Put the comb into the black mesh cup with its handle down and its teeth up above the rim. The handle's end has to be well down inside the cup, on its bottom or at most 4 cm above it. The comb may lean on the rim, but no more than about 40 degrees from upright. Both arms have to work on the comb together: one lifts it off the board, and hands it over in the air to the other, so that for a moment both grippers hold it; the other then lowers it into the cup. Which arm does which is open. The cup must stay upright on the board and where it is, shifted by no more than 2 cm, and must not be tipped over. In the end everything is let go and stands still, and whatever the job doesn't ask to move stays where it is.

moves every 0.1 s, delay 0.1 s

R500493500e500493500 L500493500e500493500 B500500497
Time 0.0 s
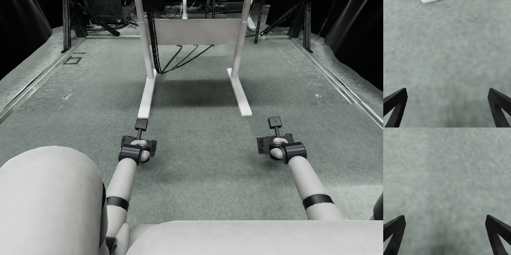C546 R585658381514566574598480500089e572604265 L444660381489568573598521495089e452604265

R500486500e500486500 L500485500e501486500
R500479500e500481500 L500479501e500481500
R499476501e500480500 L500477501e500480500
R500477500e500478500 L500476501e500479500
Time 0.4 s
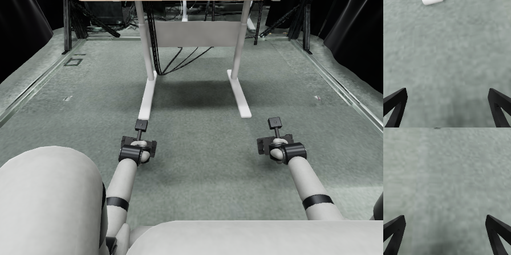C546 R585659381514566574598480500089e572604265 L444661381489568572598521495089e452604265

R500477500e500478500 L501475501e501478500
R500477500e500477500 L500475501e501478500
R500477500e500477500 L500475501e501478500
R500477500e500478500 L500476501e500477500
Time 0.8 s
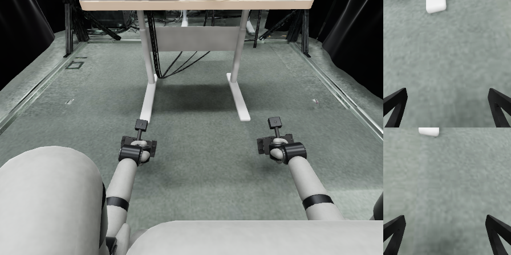C546 R585659381514566574598480500089e572604265 L444661381489568573598521495089e452604265

R500476500e500478500 L500475501e500477500
R500477500e500478500 L500476501e501478500
R500477500e500478500 L501476501e501478500
R500477500e500477500 L500476501e501478500
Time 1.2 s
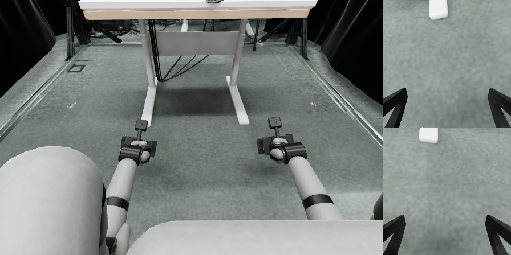C546 R585659381514566574598480500089e572604265 L444661381489568573598521495089e452604265

R500477500e500477500 L500476501e500477500
R500477500e500477500 L500476500e500477500
R500477500e500478500 L500476501e500478500
R500477500e500478500 L501476501e501478500
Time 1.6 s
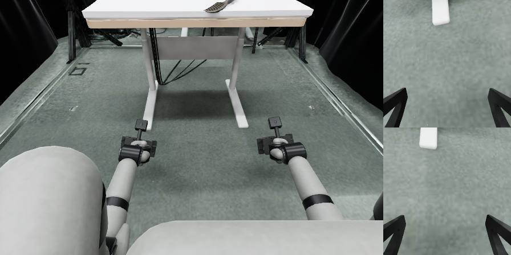C546 R585659381514566574598480500089e572604265 L444661381489568573598521495089e452604265

R500477500e500478500 L501476501e501478500
R500477500e500477500 L500476501e501477500
R500477500e500477500 L500476501e500477500
R500477500e500477500 L500476500e500478500
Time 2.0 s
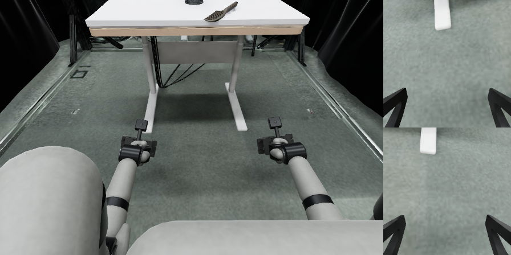C546 R585659381514566574598480500089e572604265 L444661381489568573598521495089e452604265

R500477500e500478500 L500476501e501478500
R500477500e500478500 L501477501e501478500
R500477500e500478500 L500476501e501478500
R500477500e500477500 L500476500e500477500
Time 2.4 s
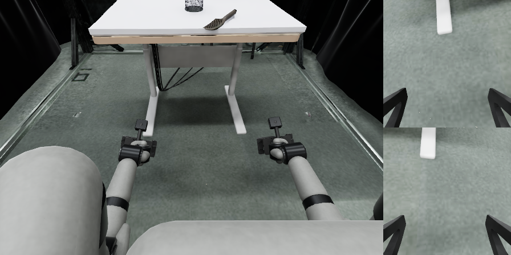C546 R585659381514566574598480500089e572604265 L444661381489568573598521495089e452604265

R500477499e500477500 L500476500e500477500
R500477499e500477500 L500476500e501478500
R500478500e500478500 L501477501e501478500
R500479499e500478500 L500476501e500478500
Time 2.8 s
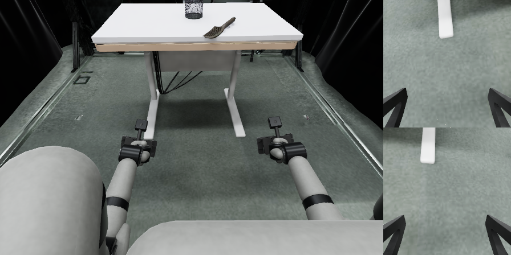C546 R585658381514566574598480500089e572604265 L444661381489568573598521495089e452604265

R500479499e500478500 L500477500e500478500
R500478499e500477500 L500476501e501478500
R500478499e500477500 L501476501e501478500
R500479499e500477500 L500476501e501478500
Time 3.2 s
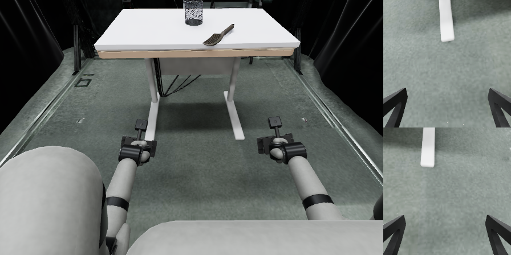C546 R585658381514566574598480500089e572604265 L444661381489568573598521495089e452604265

R500479499e500478500 L500476500e500478500
R500479499e500478500 L500476500e500478500
R500479499e500478500 L500476501e500478500
R500478499e500477500 L501476501e501477500
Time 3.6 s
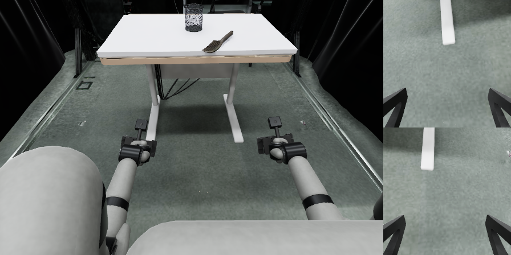C546 R585658381514566574598480500089e572604265 L444661381489568573598521495089e452604265

R500478499e500477500 L501476501e501477500
R500478499e500477500 L500476500e501478500
R500479499e500478500 L500476500e500478500
R500479499e500478500 L500477501e500478500
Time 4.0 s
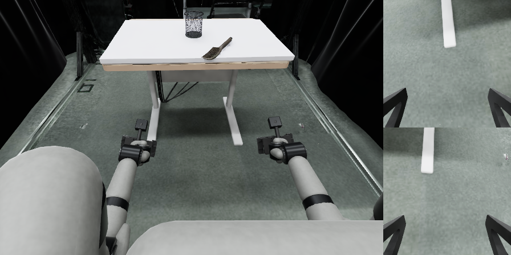C546 R585658381514566574598480500089e572604265 L444661381489568573598521495089e452604265

R500479499e500478500 L500476501e501478501
R500478500e500477500 L501477501e501478500
R500478500e500477500 L500476500e500478500
R501482499e500482500 L499480500e500482500
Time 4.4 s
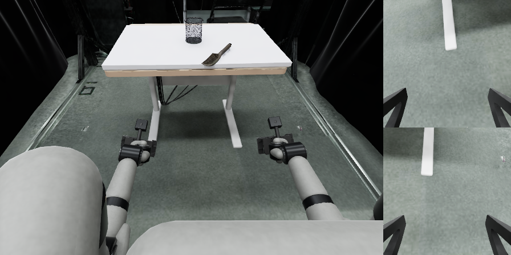C546 R585658381514566574598480500089e572604265 L444661381489568573598521495089e452605265

R501489500e500489500 L500488501e501489500
R500495500e500494500 L500495500e501494501
Re500496500 Le501496500
Re500496500 Le501496500
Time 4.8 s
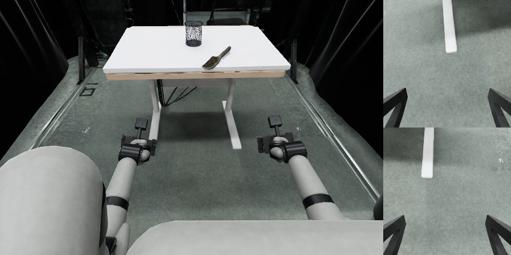C546 R585657382514566574598480500089e572604265 L444659382489567573598521495089e452604265

Re500496500 Le502496501
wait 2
L501498501
L501498501
hold
R500492500e500492500 L500492500e500492500
R500485500e500485500 L500485500e500485500
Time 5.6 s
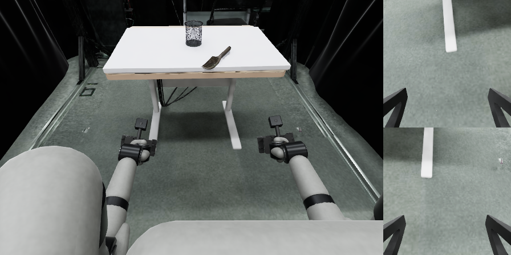C546 R585657381514566574598480500089e572603264 L444660381489568573598521495089e452604265

R500480500e500479500 L500479500e500480500
R500478500e500478500 L500477500e500478500
R500478500e500477500 L500477500e500478500
R500478500e500477500 L500478500e500477500
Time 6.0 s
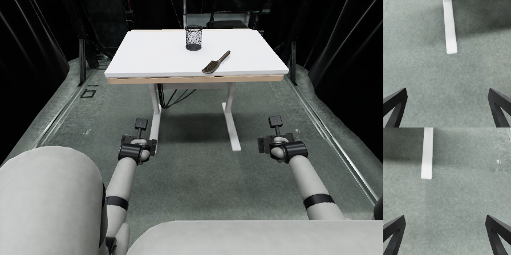C546 R585657381514566574598480500089e572604264 L444659382489567573598521495089e452604265

R500478500e500477500 L500478500e500477500
R500478500e500478500 L500478500e500478500
R500478500e500478500 L500478500e500478500
R500477500e500478500 L500478500e500478500
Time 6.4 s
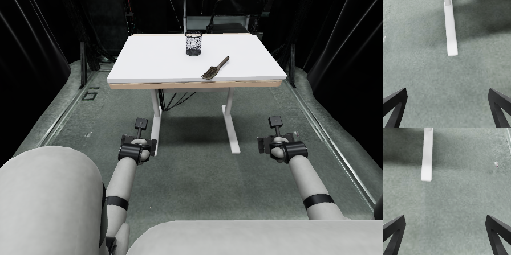C546 R585658381514566574598480500089e572604264 L444659382489567573598521495089e452604265

R500477501e500477500 L500478500e500477500
R500477501e500477500 L500478500e500477500
R499477500e500477500 L500478500e500478500
R499477501e500478500 L500478500e500478500
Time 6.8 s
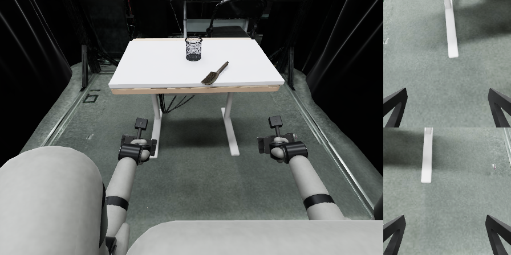C546 R585658381514566574598480500089e572604264 L444659382489567573598521495089e452604265

R500477500e500478500 L500478500e500478500
R499477501e500477500 L500478500e500478500
R499477500e500477500 L500477500e500477500
R499477501e500477500 L500478500e500477500
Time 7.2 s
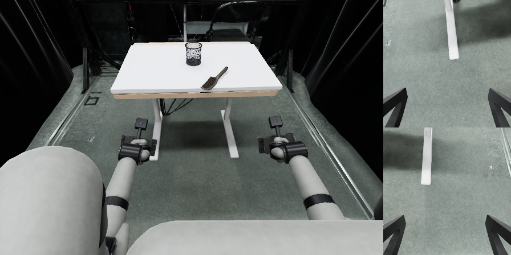C546 R585658381514566574598480499089e572604264 L444659382489567573598521495089e452604265

R499477501e500477500 L500478500e500477500
R499477501e500478500 L500478500e500478500
R499477501e500478500 L500478500e500478500
R499477501e500478500 L500477500e501478500
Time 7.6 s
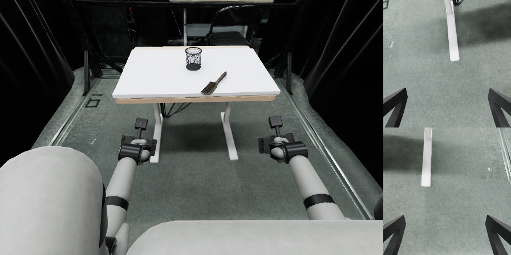C546 R585658381514566574598480499089e572604264 L444659382489567573598521495089e452604265

R499477501e500477500 L500477500e501477500
R499477501e500477500 L500478500e500477500
R499477501e500477500 L500479500e500477500
R499476501e500478500 L500479500e500477500
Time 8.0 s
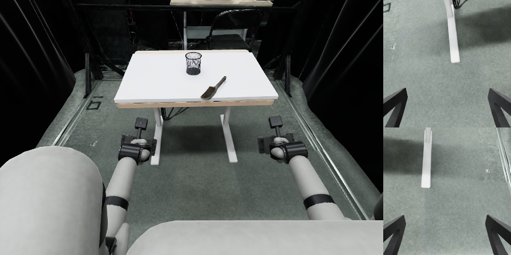C546 R585658381514566574598480499089e572604264 L444659382489567573598521495089e452604265

R499476501e500478500 L500478500e500478500
R499477501e500477500 L500478500e500478500
R499477500e500477500 L500478500e500477500
R499476501e500477500 L500478500e500477500
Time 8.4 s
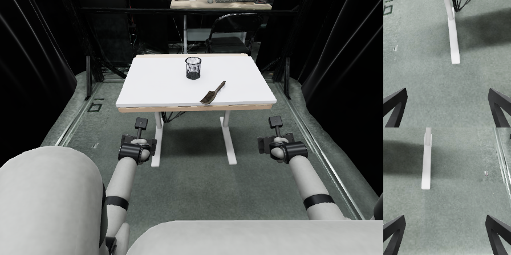C546 R585658381514566574598480499089e572604264 L444659382489567573598521495089e452604265

R500476501e500477500 L500478500e500477500
R500477501e500478500 L500478500e500478500
R500477501e500478500 L500478500e500478500
R500476501e500478500 L500478500e500478500
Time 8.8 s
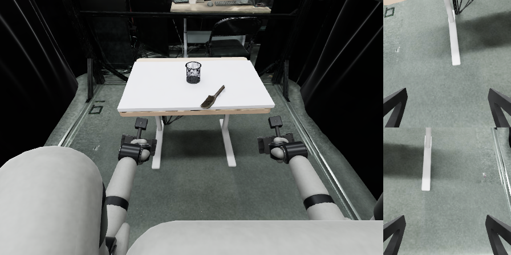C546 R585658381514566574598480499089e572604264 L444659382489567573598521495089e452604265

R500476501e500477500 L500478500e501477500
R500477501e500477500 L500478500e501477500
R500476501e500477500 L500479500e500477500
R500477501e500478500 L499479500e500477500
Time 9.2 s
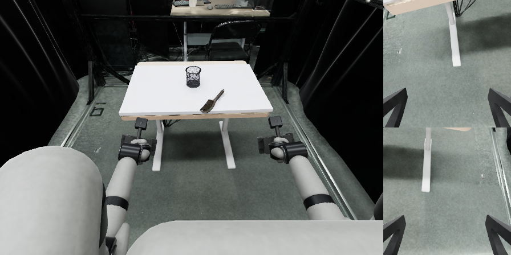C546 R585658381514566574598480499089e572604264 L444659382489567573598521495089e452604265

R500476501e500478500 L499478500e500478500
R500476501e500478500 L500478500e500478500
R500476501e500477500 L500478500e500477500
R500477500e500477500 L500478500e500477500
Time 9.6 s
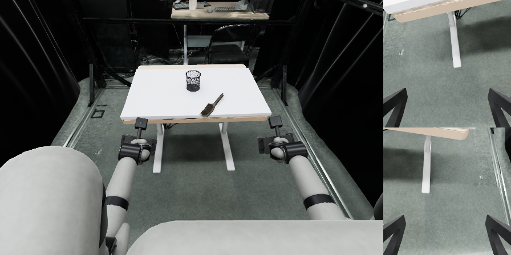C546 R585658381514566574598480499089e572604264 L444659382489567573598521495089e452604265

R500477501e500477500 L500478500e500477500
R500477501e500478500 L500478500e500478500
R500481501e500482500 L500482500e500482500
R500487501e500489500 L500490500e500489500
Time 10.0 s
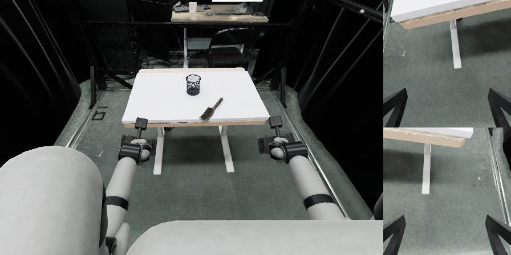C546 R585658381514566574598480499089e572604264 L444659382489567573598521495089e452605265

R500494500e499494500 L500496500e501494500
R499498500e499495500 Le501495500
Re499496500 Le501496500
Re499496500 Le501496500
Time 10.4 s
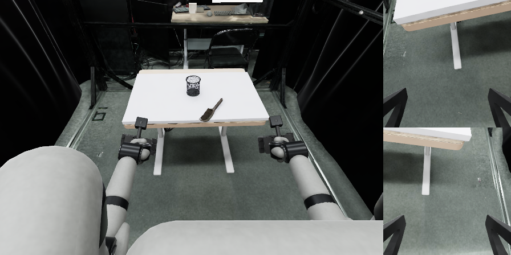C546 R585657381514566574598480499089e572604264 L445658382489567573598521495089e452604265

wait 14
B505500500
B510501500
B515501500
B518501500
B519501500
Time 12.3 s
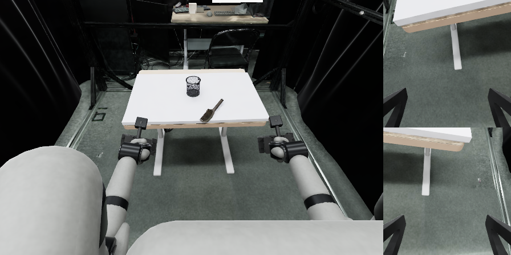C546 R585657381514566574598480500089e572604264 L444658382489567573598521495089e452604265

B519502500
B519502500
B519502500
B519502500
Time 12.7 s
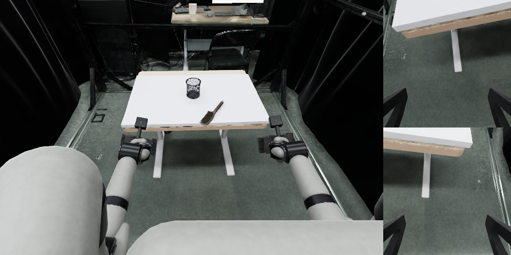C546 R585657381514566574598480500089e572604264 L444658382489567573598521495089e452604265

B519502500
B519503500
B519503500
B519503500
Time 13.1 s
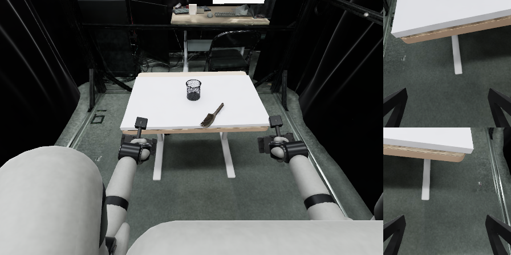C546 R585657381514566574598480500089e573604264 L444658382489567573598521495089e452604265

B519502500
B519502500
B519502500
B519502500
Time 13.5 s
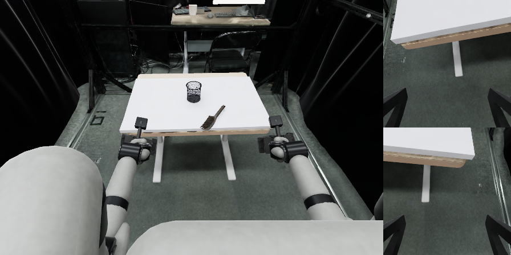C546 R585657381514566574598480500089e572604264 L444658382489567573598521495089e452604265

B519502500
B519502500
B519503500
B519503500
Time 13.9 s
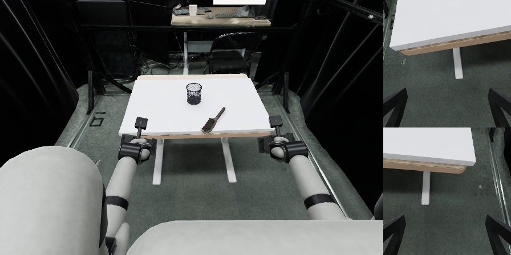C546 R585657381514566574598480500089e572604264 L444658382489567573598521495089e452604265

B520503500
B520502500
B520502500
B519502500
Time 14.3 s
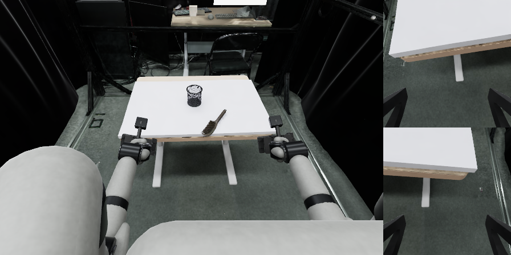C546 R585657381514566574598480500089e572604264 L444658382489567573598521495089e452604265

B519502500
B519502500
B519503500
B519503500
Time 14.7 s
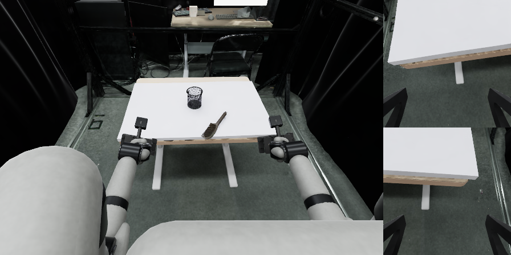C546 R585657381514566574598480500089e572604264 L444658382489567573598521495089e452604265

B519503500
B519502500
B519502500
B519502500
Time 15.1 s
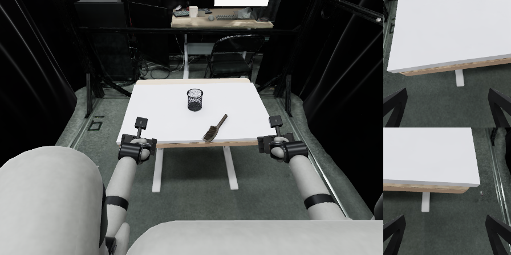C546 R585657381514566574598480500089e572604264 L444658382489567573598521495089e452604265

B519502500
B520502500
B520502500
B520503500
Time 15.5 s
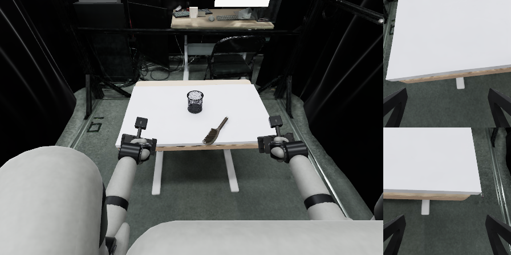C546 R585657381514566574598480500089e572604264 L444658382489567573598521495089e452604265

B519503500
B519503500
B519502500
B519502500
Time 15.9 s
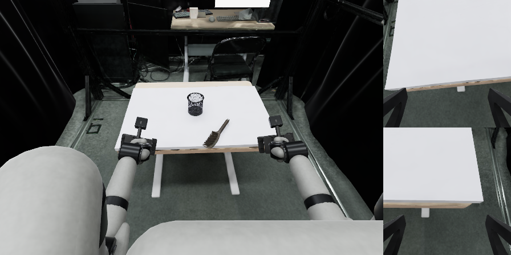C546 R585657381514566574598480500089e573604264 L444658382489567573598521495089e452604265

B519502500
B519502500
B519502500
B519502500
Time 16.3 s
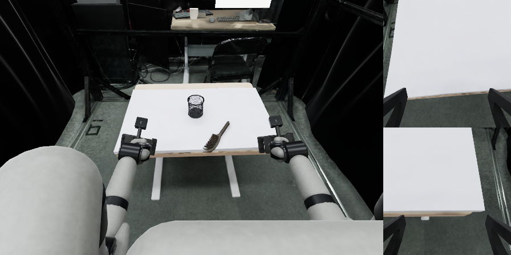C546 R585657381514566574598480500089e572604264 L444658382489567573598521495089e452604265

B519503500
B519503500
B519503500
B519502500
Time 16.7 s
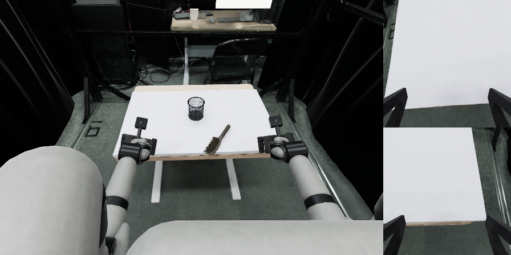C546 R585657381514566574598480500089e573604264 L444658382489567573598521495089e452604265

B520502500
B520502500
B520502500
B519503500
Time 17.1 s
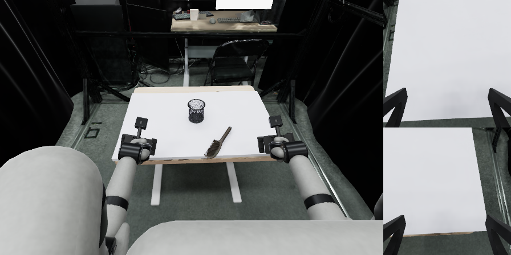C546 R585657381514566574598480500089e572604264 L444658382489567573598521495089e452604265

B519503500
B519503500
B519502500
B519502500
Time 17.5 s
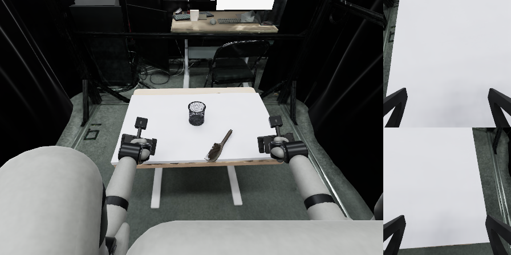C546 R585657381514566574598480500089e573604264 L444658382489567573598521495089e452604265

B519502500
B519502500
B519502500
B519502500
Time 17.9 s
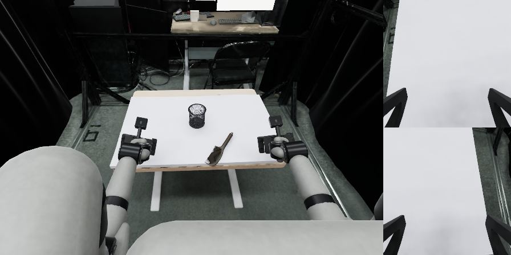C546 R585657381514566574598480500089e572604264 L444658382489567573598521495089e452604265

B519502500
B519503500
B519503500
B520503500
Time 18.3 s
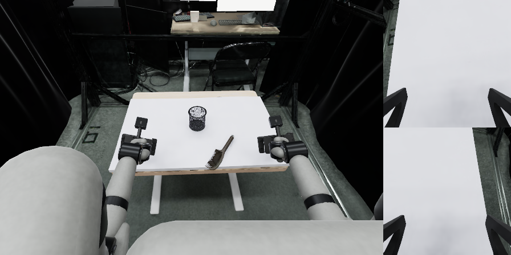C546 R585657381514566574598480500089e573604264 L444658382489567573598521495089e452604265

B520502500
B520502500
B519502500
B519502500
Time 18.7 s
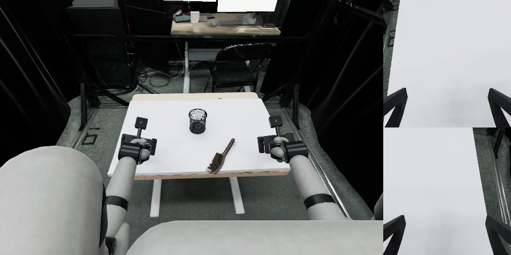C546 R585657381514566574598480500089e572604264 L444658382489567573598521495089e452604265

B519502500
B519502500
B519503500
B519503500
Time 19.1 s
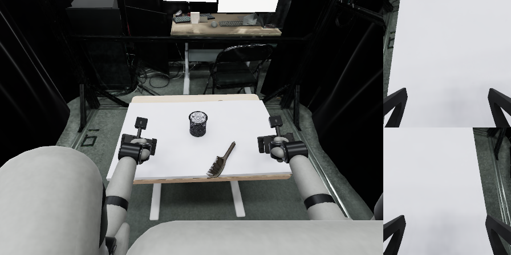C546 R585657381514566574598480500089e572604264 L444658382489567573598521495089e452604265

B519503500
B519502500
B519502500
B519502500
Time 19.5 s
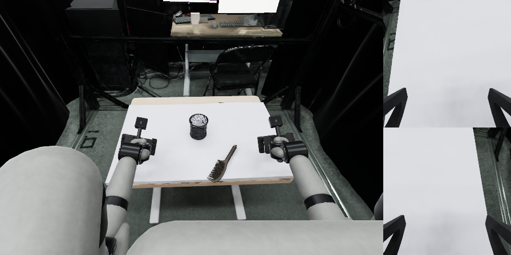C546 R585657381514566574598480500089e572604264 L444658382489567573598521495089e452604265

B519502500
B519502500
B519503500
B520503500
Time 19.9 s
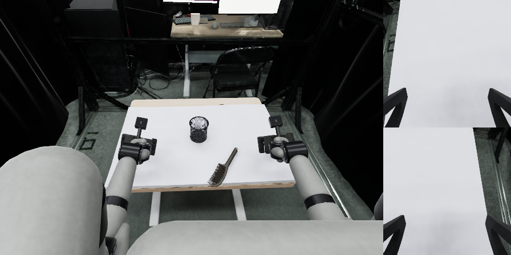C546 R585657381514566574598480500089e572604264 L444658382489567573598521495089e452604265

B520503500
B520502500
B519502500
B519502500
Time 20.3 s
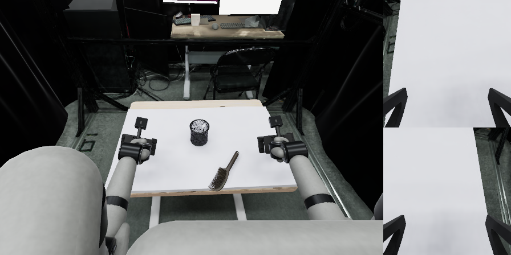C546 R585657381514566574598480500089e572604264 L444658382489567573598521495089e452604265

B519502500
B519502500
B519502500
B519503500
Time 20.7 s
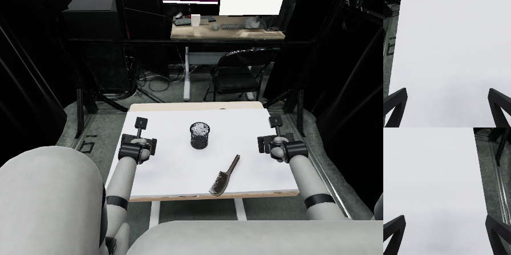C546 R585657381514566574598480500089e572604264 L444658382489567573598521495089e452604265

B519503500
B519503500
B519502500
B519502500
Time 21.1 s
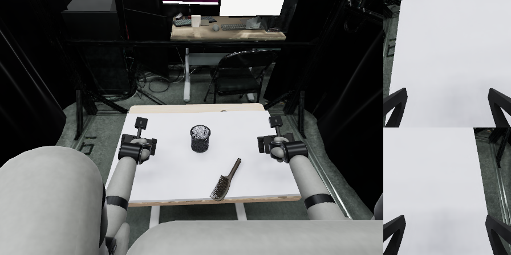C546 R585657381514566574598480500089e572604264 L444658382489567573598521495089e452604265

B519502500
B520502500
B520502500
B515502500
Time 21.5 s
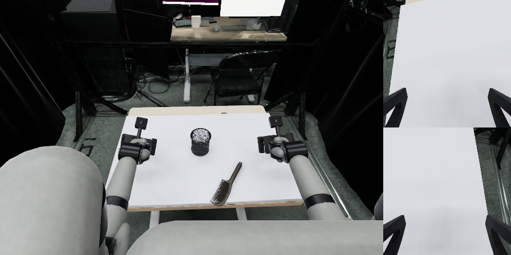C546 R585657381514566574598480500089e572604264 L444658382489567573598521495089e452604265

B509502500
hold
hold
hold
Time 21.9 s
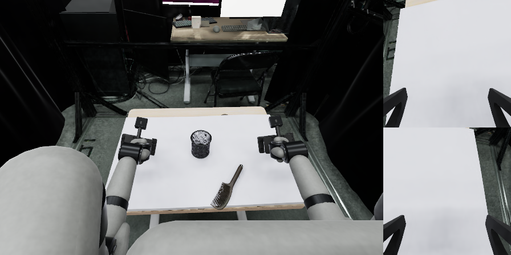C546 R585657381514566574598480500089e573604264 L444658382489567573598521495089e452604265

hold
R495498496497492500461
R490497492495485501461
R489498489494481501474
R491499488493482500495
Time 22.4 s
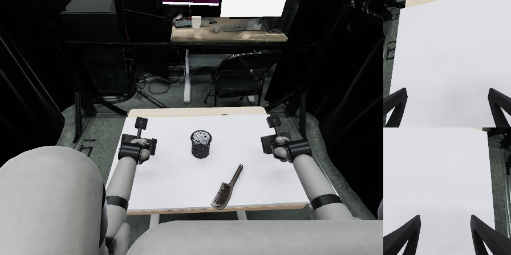C546 R582656380506568573598481510055e576603263 L444658382489567573598521495089e452604265

R488500487492481499500
R487497489493481499500
R489495490494481498500
R488497489494481498500
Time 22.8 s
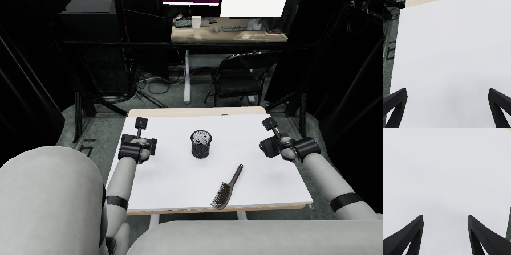C546 R576656375486576564590484539049e587597262 L444658382489567573598521495089e452604265

R488497489494481497500
R488496490495481497500
R488495491496481496500
R489495491496481496500
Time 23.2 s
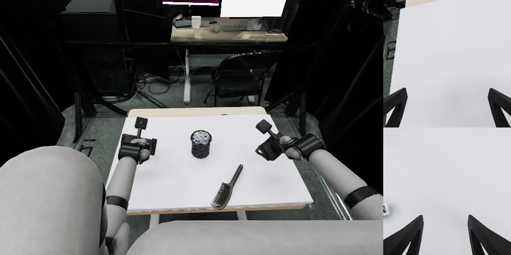C546 R570657370473581551577486562049e595591263 L444658382489567573598521495089e452604265

R488496490496480496500
R489496491496480496500
R490497490496481495500
R491498489496482494500
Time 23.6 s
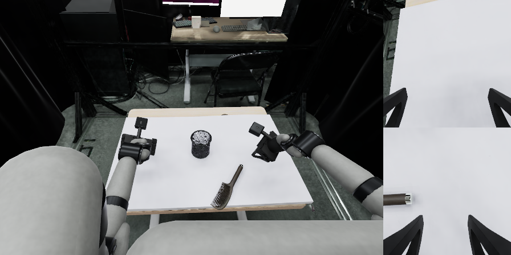C546 R563656365464585538556488582049e599584266 L444658382489567573598521495089e452604265

R490499489496481494500
R490499490496481494500
R491499491497481494500
R491499491497481494500
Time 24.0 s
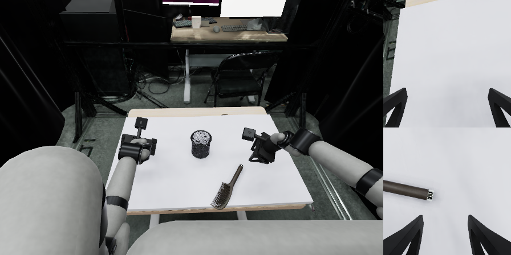C546 R558656361463589525536489593049e600580269 L444658382489567573598521495089e452604265

R492500490497481493500
R491500490498481493500
R490500491498481494500
R490501492498481494500
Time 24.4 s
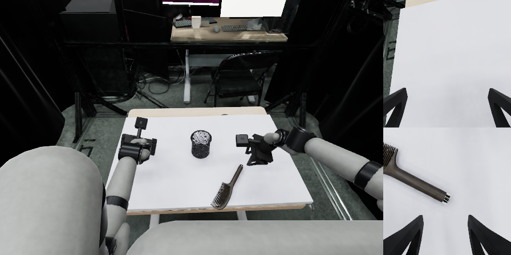C546 R554657356466594511506491599049e600576273 L444658382489567573598521495089e452604265

R490501493499481494500
R489501493500481494500
R490502492500481493500
R491503492500481493500
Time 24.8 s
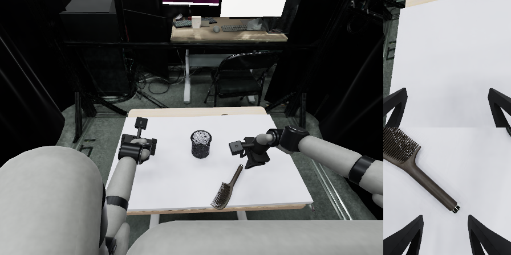C546 R550658353473596502480493598049e599574276 L444658382489567573598521495089e452604265

R491502494500481493500
R493503495501481493500
R493503495501480493500
R494504494501481493500
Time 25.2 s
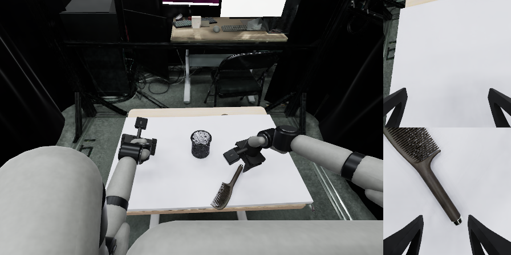C546 R546660350481598497458494591049e597573279 L444658382489567573598521495089e452604265

R496505496502481493500
R496505497502481494500
R499503498501488496500
R499502499502489496500
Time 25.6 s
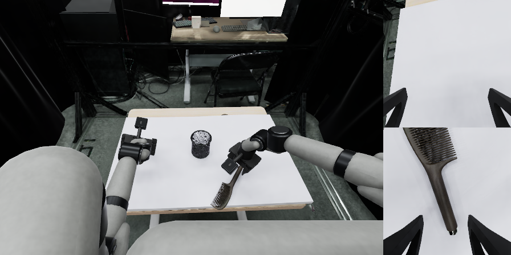C546 R544663348490599496435497576049e594573282 L444658382489567573598521495089e452604265

R500504499503486495500
R499504498502488496500
R498504500502488497500
R500504502504485496500
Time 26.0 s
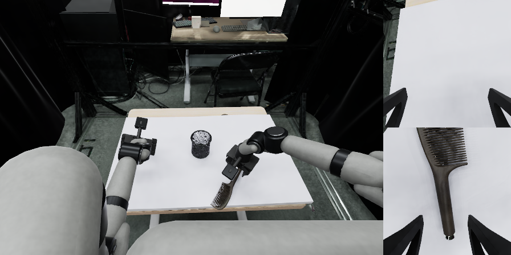C546 R544664347496600497424499566049e593573283 L444658382489567573598521495089e452604265

R500503502503488497500
R499501501501494499500
R500499502
R500499502
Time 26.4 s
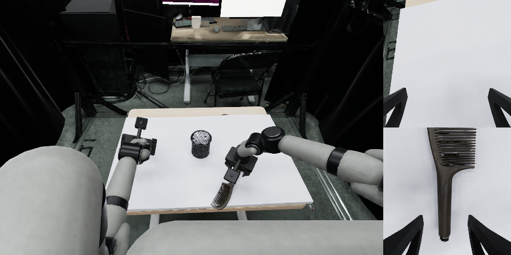C546 R543666347500600499416500554049e591572285 L444658382489567573598521495089e452604265

hold
hold
hold
hold
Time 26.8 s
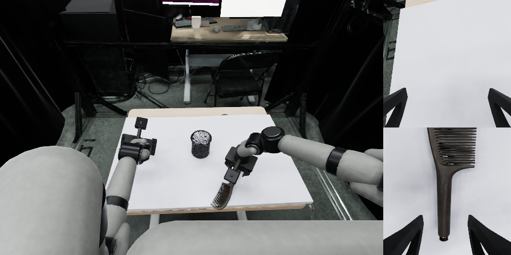C546 R543666347500600500416500554049e591572285 L444658382489567573598521495089e452604265

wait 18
R500501499
R501504499
R501507498
R500508497
R499508496
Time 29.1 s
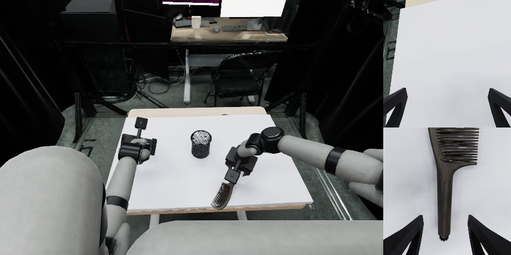C546 R544667348500600501415500553049e591573285 L444658382489567573598521495089e452604265

R499509495
R500510495
R500509496500501500500
R500508496
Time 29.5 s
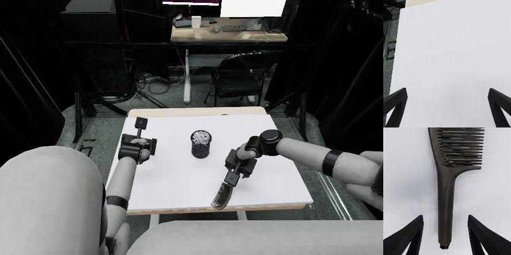C546 R544670348500600501415500553049e590574285 L444658382489567573598521495089e452604265

R500508497
R500508498
R499507498
R499505499
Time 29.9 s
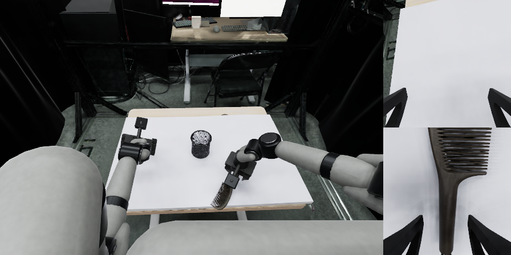C546 R544673347501600501415500553049e589575285 L444658382489567573598521495089e452604265

R499505499
R500505499
R500504498
R499504497
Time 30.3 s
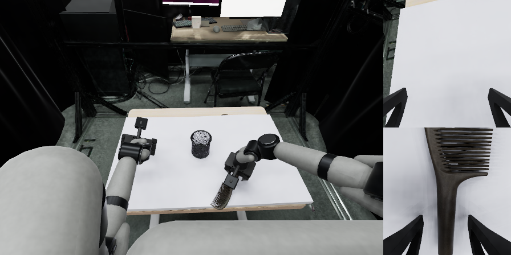C546 R544675347501600501416500553049e588576285 L444658382489567573598521495089e452604265

R499503498
R499504498
R500504498
R500504498
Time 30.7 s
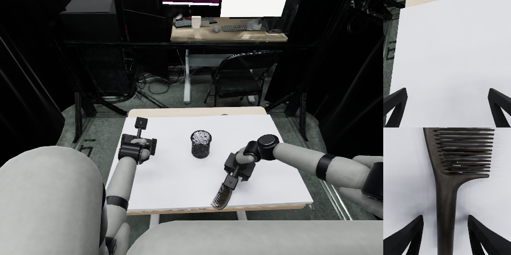C546 R544675347501600501415500553049e587576285 L444658382489567573598521495089e452604265

R500504497
R499503497
R499503498
R499504498
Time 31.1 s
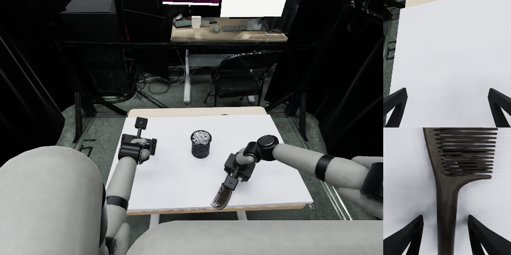C546 R544676347501600501415500553050e587577285 L444658382489567573598521495089e452604265

R500500500
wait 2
R500500499
hold
R500500499500500500460
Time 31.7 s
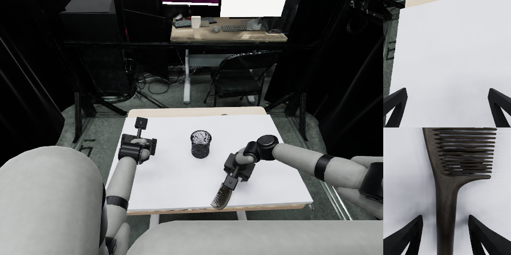C546 R544676348500600501415500553051e586577285 L444658382489567573598521495089e452604265

R500500499500500500460
R500500499500500500464
R500499499500500500483
R500500499500500500483
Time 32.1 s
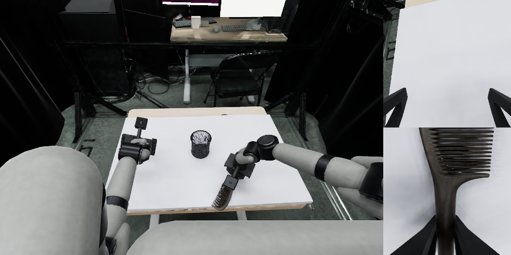C546 R544676347501600501415500553018e586577285 L444658382489567573598521495089e452604265

R500500499500500500483
R500494499 L502487499500502498466
R500488499 L505476498500504497466
R500477500498503501490 L507469498500505497478
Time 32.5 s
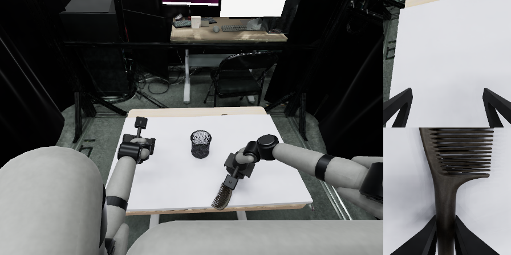C546 R543675348500600501415499553018e587577285 L445656381491568573598520494067e451604264

R502471500496506501490 L507471497500505496500
R502469503494510503490 L509473495500504496500
R501472503492514505490 L508474494499504496500
R501475504491516506490 L511475494499505496500
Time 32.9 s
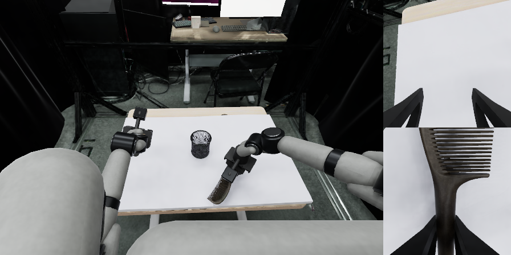C546 R542667347495600496420499559018e590574285 L448645381498567574598516489053e448604262

R500475504491516506490 L510474495500505496500
R497476504492516507490 L512475494500504496500
R496476504492516508490 L514475493499504496500
R496478503492515508490 L516476492500505496500
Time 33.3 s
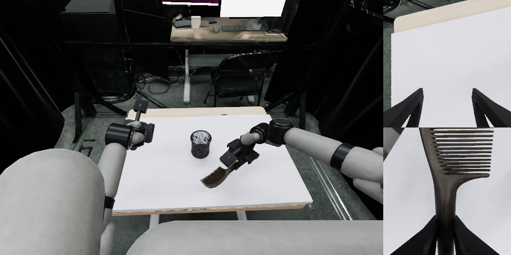C546 R540657348480597486438499578018e593572284 L454634378507568573598509482053e445603261

R497480503493515509490 L515476493500505496500
R495482501493515510490 L515477492500505496500
R495484501493516510490 L517477492499505495500
R493485501494516510490 L518477493500505495500
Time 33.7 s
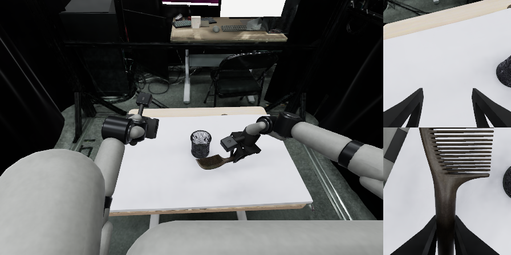C546 R537649351463592484457499590018e595571283 L461625375516568572597504475053e444603261

R492485503495516511490 L519478493500505496500
R492485504496516511490 L520477493500505496500
R493486504497516511490 L522478492500505495500
R491487503498516511490 L523479492500505495500
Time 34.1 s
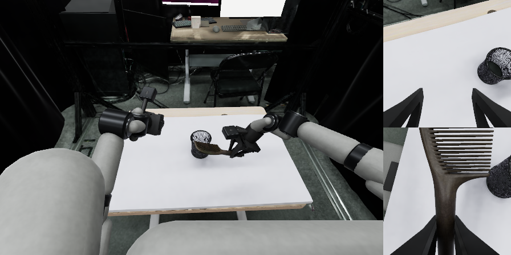C546 R534643353446583489478499598018e598573279 L468618372524567570595499469053e444602261

R492489503498516511490 L524480492500506495500
R492490503498516512490 L526480492500506495500e497496504
R492490503499516512490 L527481491500506495500e497496504
R491491503500516512490 L524482491501506496500
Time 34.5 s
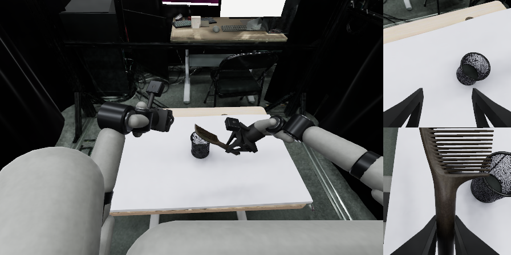C546 R530638355432573502501499600018e600575275 L479610368535565567592490461053e445602263

R491492502500515512490 L522483492500506496500
R492493503500516512490 L526484491500506495500
R492494503501516511490 L528483491500506494500
R491494502502515511490 L529484491500507494500e499497505
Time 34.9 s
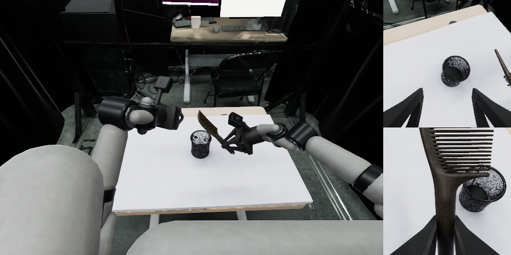C546 R526634358423560520524499597018e600580269 L487605364543563564588486455053e445602264

R491495502503515511490 L526485492500507494500e495494506
R494497501502509507490 L515490496501504497500
R493497500502508507490 L510494498501503497500
R492492503504510508490 L515494497500505496500
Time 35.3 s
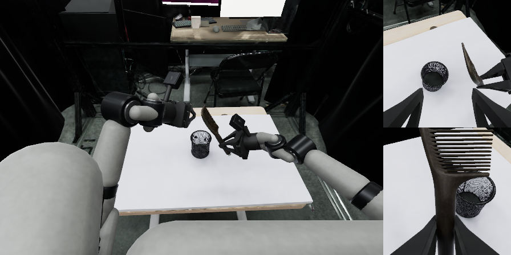C546 R525634358421552534540500592018e599585263 L496600361553560560583480448053e446601266

R491491503504510509490 L516494496500505496500
R491495500503508508490 L515494497500505495500e489492504
R493494503504508507490 L513495498500505495500e485490503
R493493503504507506490 L506498500500504498500
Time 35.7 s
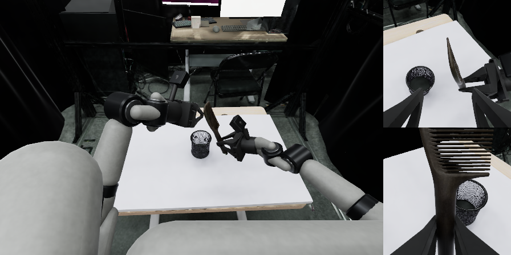C546 R523633360423542548553499585018e597590259 L502598359561556556577474442053e444600267

R493494502503507506490 L506499501500503498500
R495494502502504504490 L506498500
R495493502504506505490 L507498500500504497500e488491502
R494493504506510507490 L508499501500505495500e483488502
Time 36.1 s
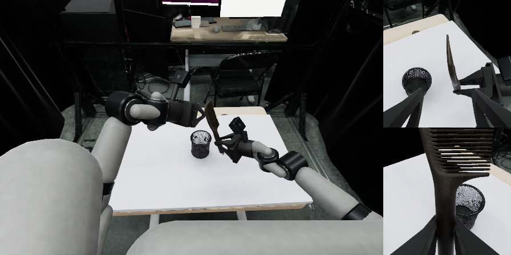C546 R521632361425536556560500580018e594594255 L504598360564555554575472440053e441598267

R492495502506510508490 L506501501500505496500
R494498500503505504490 L503501500500503498500
R498497500 L502499500
R499497500
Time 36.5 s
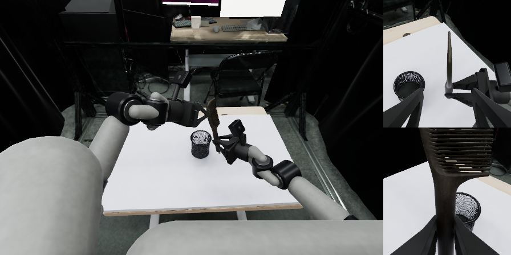C546 R519632361429527565568500573018e590598252 L506598360569552551571469436053e437596268

R499497501 L501498500
R499497501
R499497501
R499498500
R500498500
R500498501
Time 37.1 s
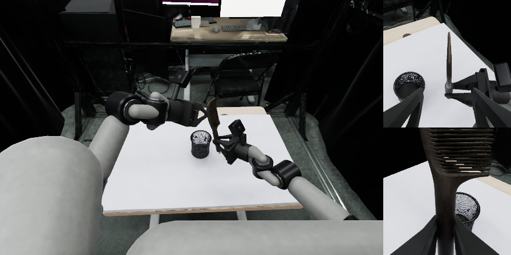C546 R520631362430527566568500573018e590598252 L506598360569552551570469436053e437595268

R499498500
R500498500
R500498501
R500498501
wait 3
L510507507500500500496
L518513513
L519513514
L510502510
L508501508501500500490
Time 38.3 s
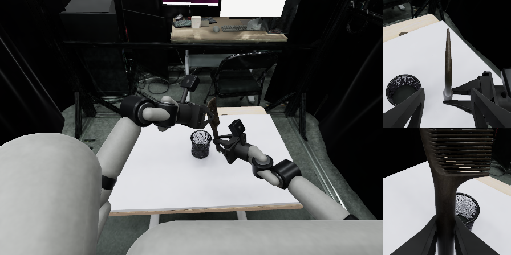C546 R520631362430527566568500573018e590598252 L512603363569552550570469436050e439595271

L509503509500500500490
L510504508500500499494
L508501508
L506502506
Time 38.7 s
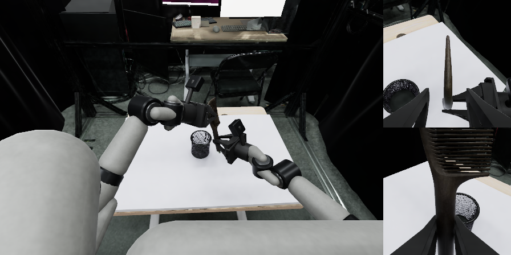C546 R520631362430527566568500573018e590598252 L515605365569552550570468436040e441595273

L505501504e500496505
L504500504501500500490e499496505
L504500504500500501490
L503503505500499501494
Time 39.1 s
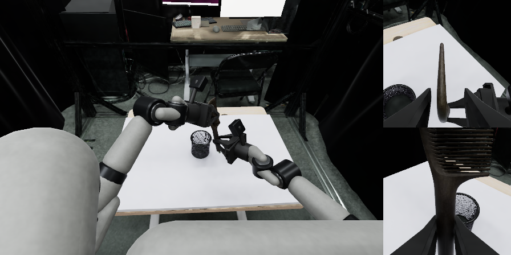C546 R520631362430527566568500573018e590598252 L518606367571551549569468435033e442594274

L503502504
L502500503501499500471
L500498503500500500470
L499498502500500500483
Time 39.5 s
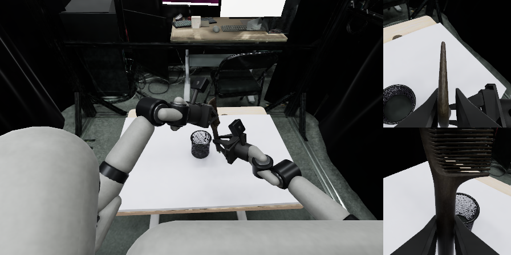C546 R520631362430527566568500573018e590598252 L519607368570551549569468435012e443594275

L499498502500499501494
L499498502500499501495
L499498501500500500495
L500497501
L499498501
L499498501
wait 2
R500500499500500500533
R500500499500500500533
R500500499500500500529
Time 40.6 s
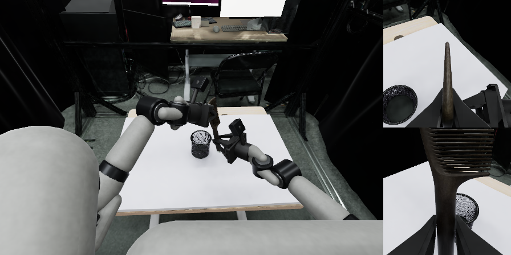C546 R520631362430527566568499573031e590598252 L519607368570552550569469435006e443594275

R500499500500500500509
hold
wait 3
R507496493
R514494487
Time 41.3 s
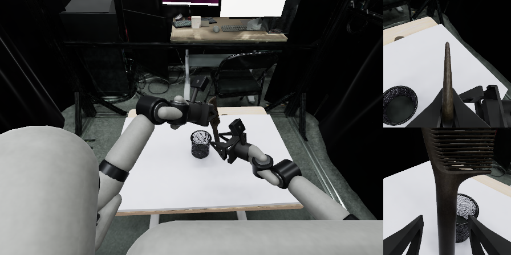C546 R520631362430526566568499573049e591597252 L519607368570551550569469435006e443594276

R524494480 L499500503
R530495478 L497500505
R522496483 L497499505
R523497486 L492497514
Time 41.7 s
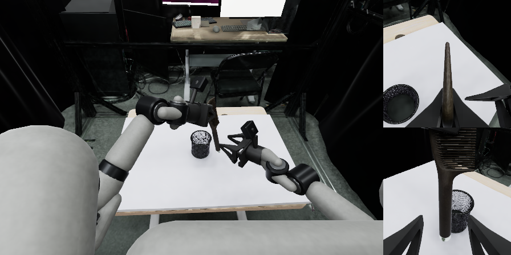C546 R527627356429526566568499573049e597594246 L518608369570552549570468436006e443594276

R528493486 L487497522
R530493487 L485496525
R526496488 L485495527503499500495
R523496489 L485498527
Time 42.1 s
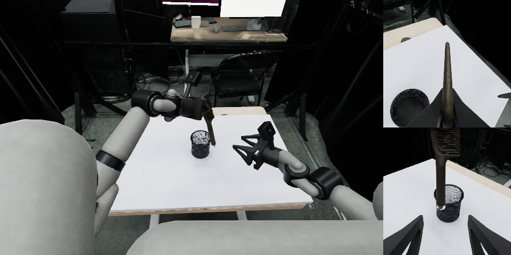C546 R538623351430526567569499573049e605586241 L514607377570552549569467436006e442590280

R522495492 L483498527
R512498493 L491495517
R504502495e507489502 L493496514
R500501497e505492504 L494498514
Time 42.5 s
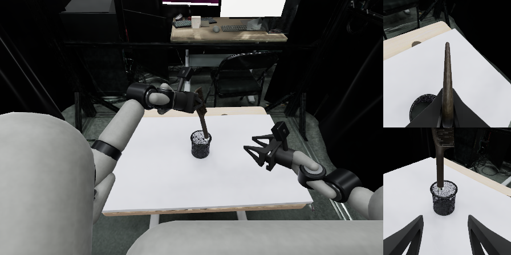C546 R545621349430526567569498573049e609581238 L508608385569552550570468436006e441586284

L492499514
R502499502 L495496512
R502500502 L496496510
R502500501 L497497509
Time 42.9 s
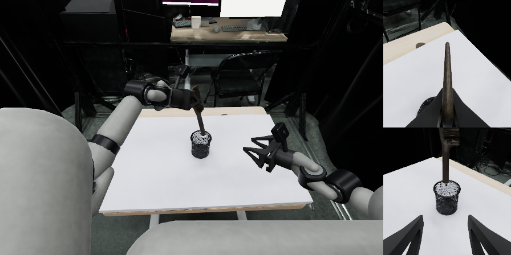C546 R545622348429526566568499574049e610580239 L505609389569552550570468436006e441584287

L498497508
L497496508
L497496508
Re503494505 L498496507
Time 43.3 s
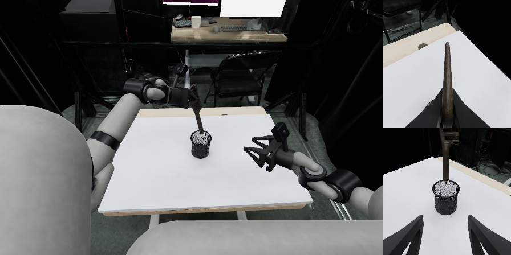C546 R545622348430526566568499573049e610579239 L504609392569552550570468436006e441582288

Re503494505 L500496504
L501496502
R501498502 L501497501
L501497501
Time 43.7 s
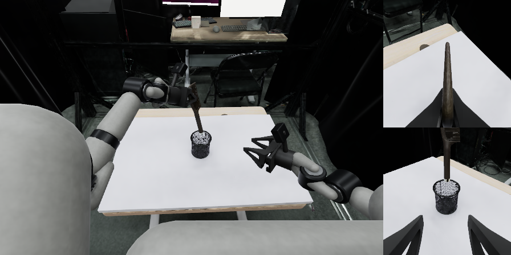C546 R545622348430527566568500573049e611578240 L503609393569552550570468436006e441582289

L501497501
R499498500 L501498501
L501498501
hold
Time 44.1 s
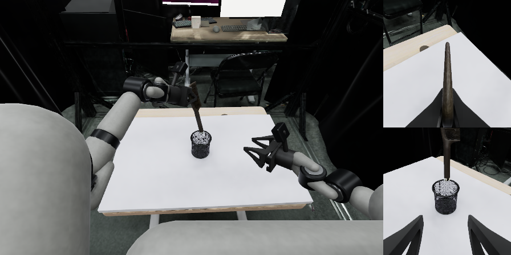C546 R545622348430527566568499573049e611578240 L503608393570551551570469436006e442582289

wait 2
L501514497
L502529495499500501495
L504541493
L506544491
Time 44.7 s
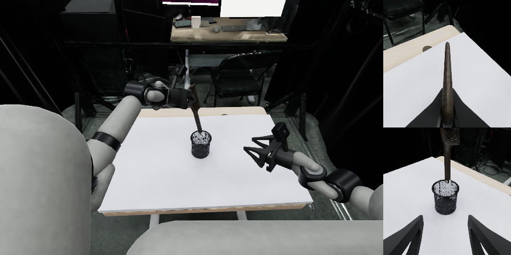C546 R545622348430527566568499573049e611578240 L503614394569551552571470436006e442583288

L505529495
L505523496
L505520497
L505520496
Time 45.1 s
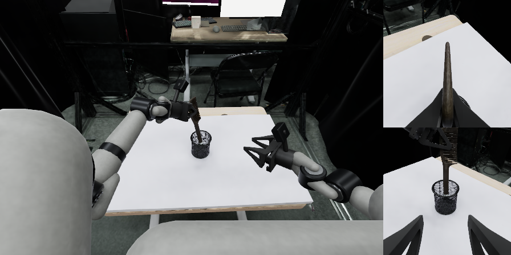C546 R545622348430527566568499573049e611578240 L503625393568552551571470436006e444586287

L504519495
L504511496
L504508496
L504509497
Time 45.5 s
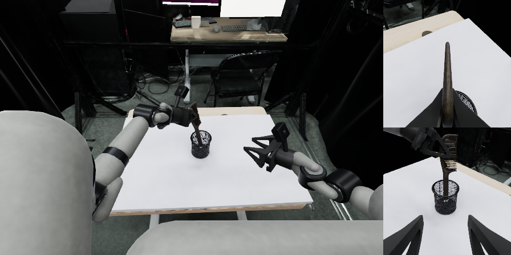C546 R545622348430527566568499573049e611578240 L504631392569552551571469436006e445587286

L504511496
L504511495
L504509496
L503510497
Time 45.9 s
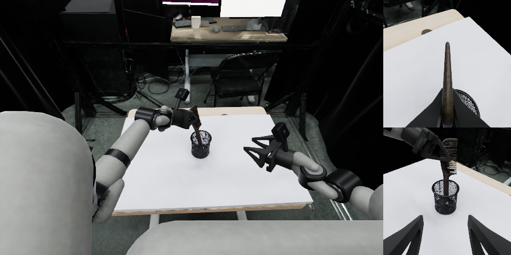C546 R545622348430527566568499573049e611578240 L504633392569552551571469436006e446587286

L504508497
L504505496
L504502497
L503501497
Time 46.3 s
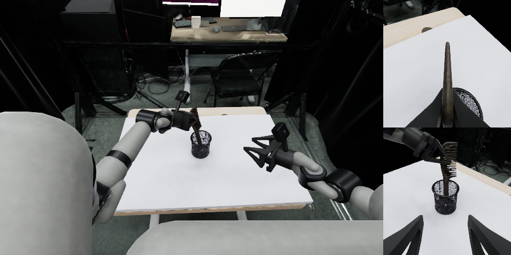C546 R545622348430527566568499573049e611578240 L504636392569552551571469436006e447588286

L503501497
L503501497
L502501498
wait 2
L500499500500500500540
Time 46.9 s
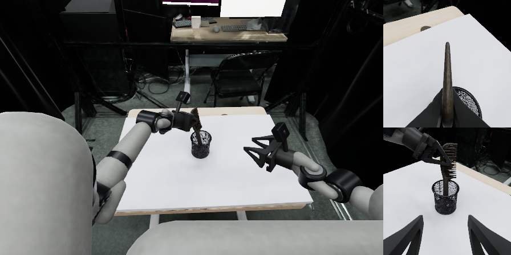C546 R545622348430527566568499573049e611578240 L505636391569552551571469436006e447588286

L500500500500500500540
L500499500500500500540
L501499500500500500540
L500500499500500500528
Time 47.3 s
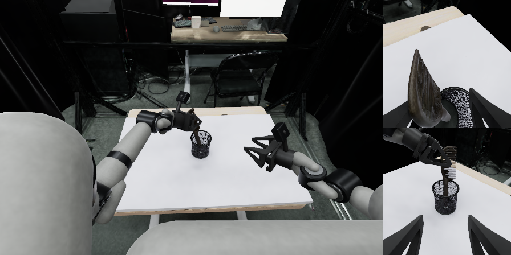C546 R545622348430527566568499573049e611578240 L505636391569552551570469436053e447588286

L500500499500500500515
hold
hold
hold
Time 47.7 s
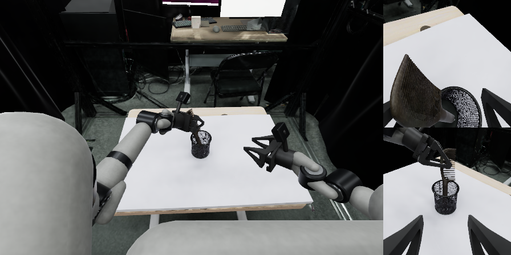C546 R545622348430527566568499573049e611578240 L505637391569552551570469436074e447588285

hold
L490492493
L480484486
L464476477
L453475472
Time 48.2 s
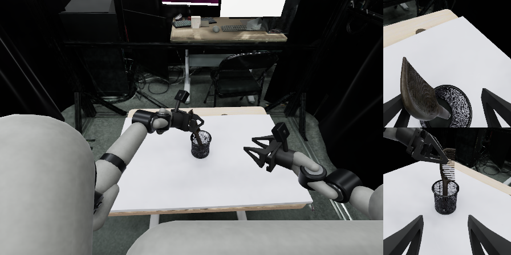C546 R545622348430527566568499573049e611578240 L503631387571550549568468434074e442588282

L449473470
L451474469
L469486481
L486499493
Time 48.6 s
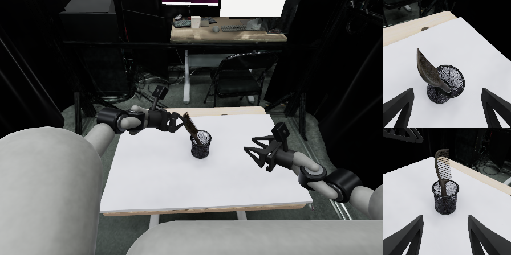C546 R545622348430527566568499573049e611578240 L486619376571550550569469435074e427586271

L499502499
hold
hold
hold
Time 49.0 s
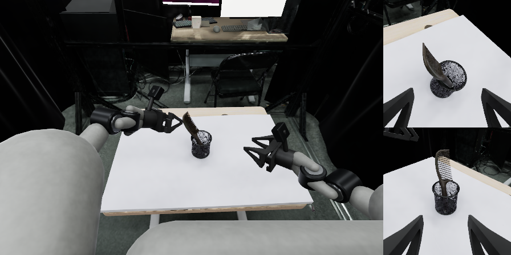C546 R545622348430527566568499573049e611578240 L484619375570551550569469435074e425585269

hold
hold
hold
hold
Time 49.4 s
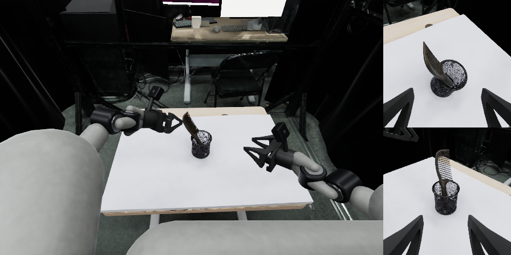C546 R545622348430527566568499573049e611578240 L484620375570551550570469435074e425585269

hold
hold
hold
hold
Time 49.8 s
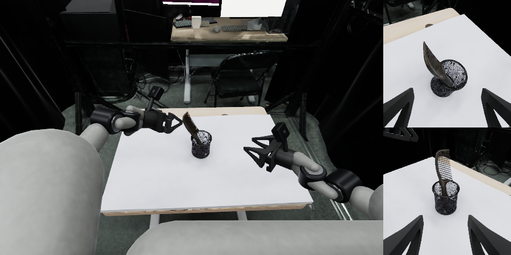C546 R545622348430527566568499573049e611578240 L484620375570551550570469435074e425585269

hold
hold
hold
hold
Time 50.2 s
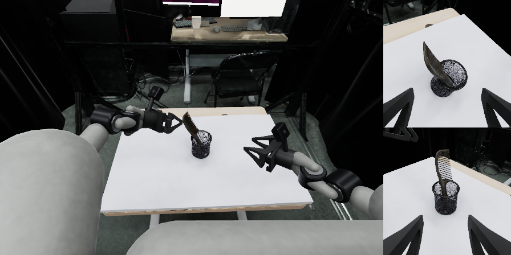C546 R545622348430527566568499573049e611578240 L484620375570551550570469435074e425585269

done
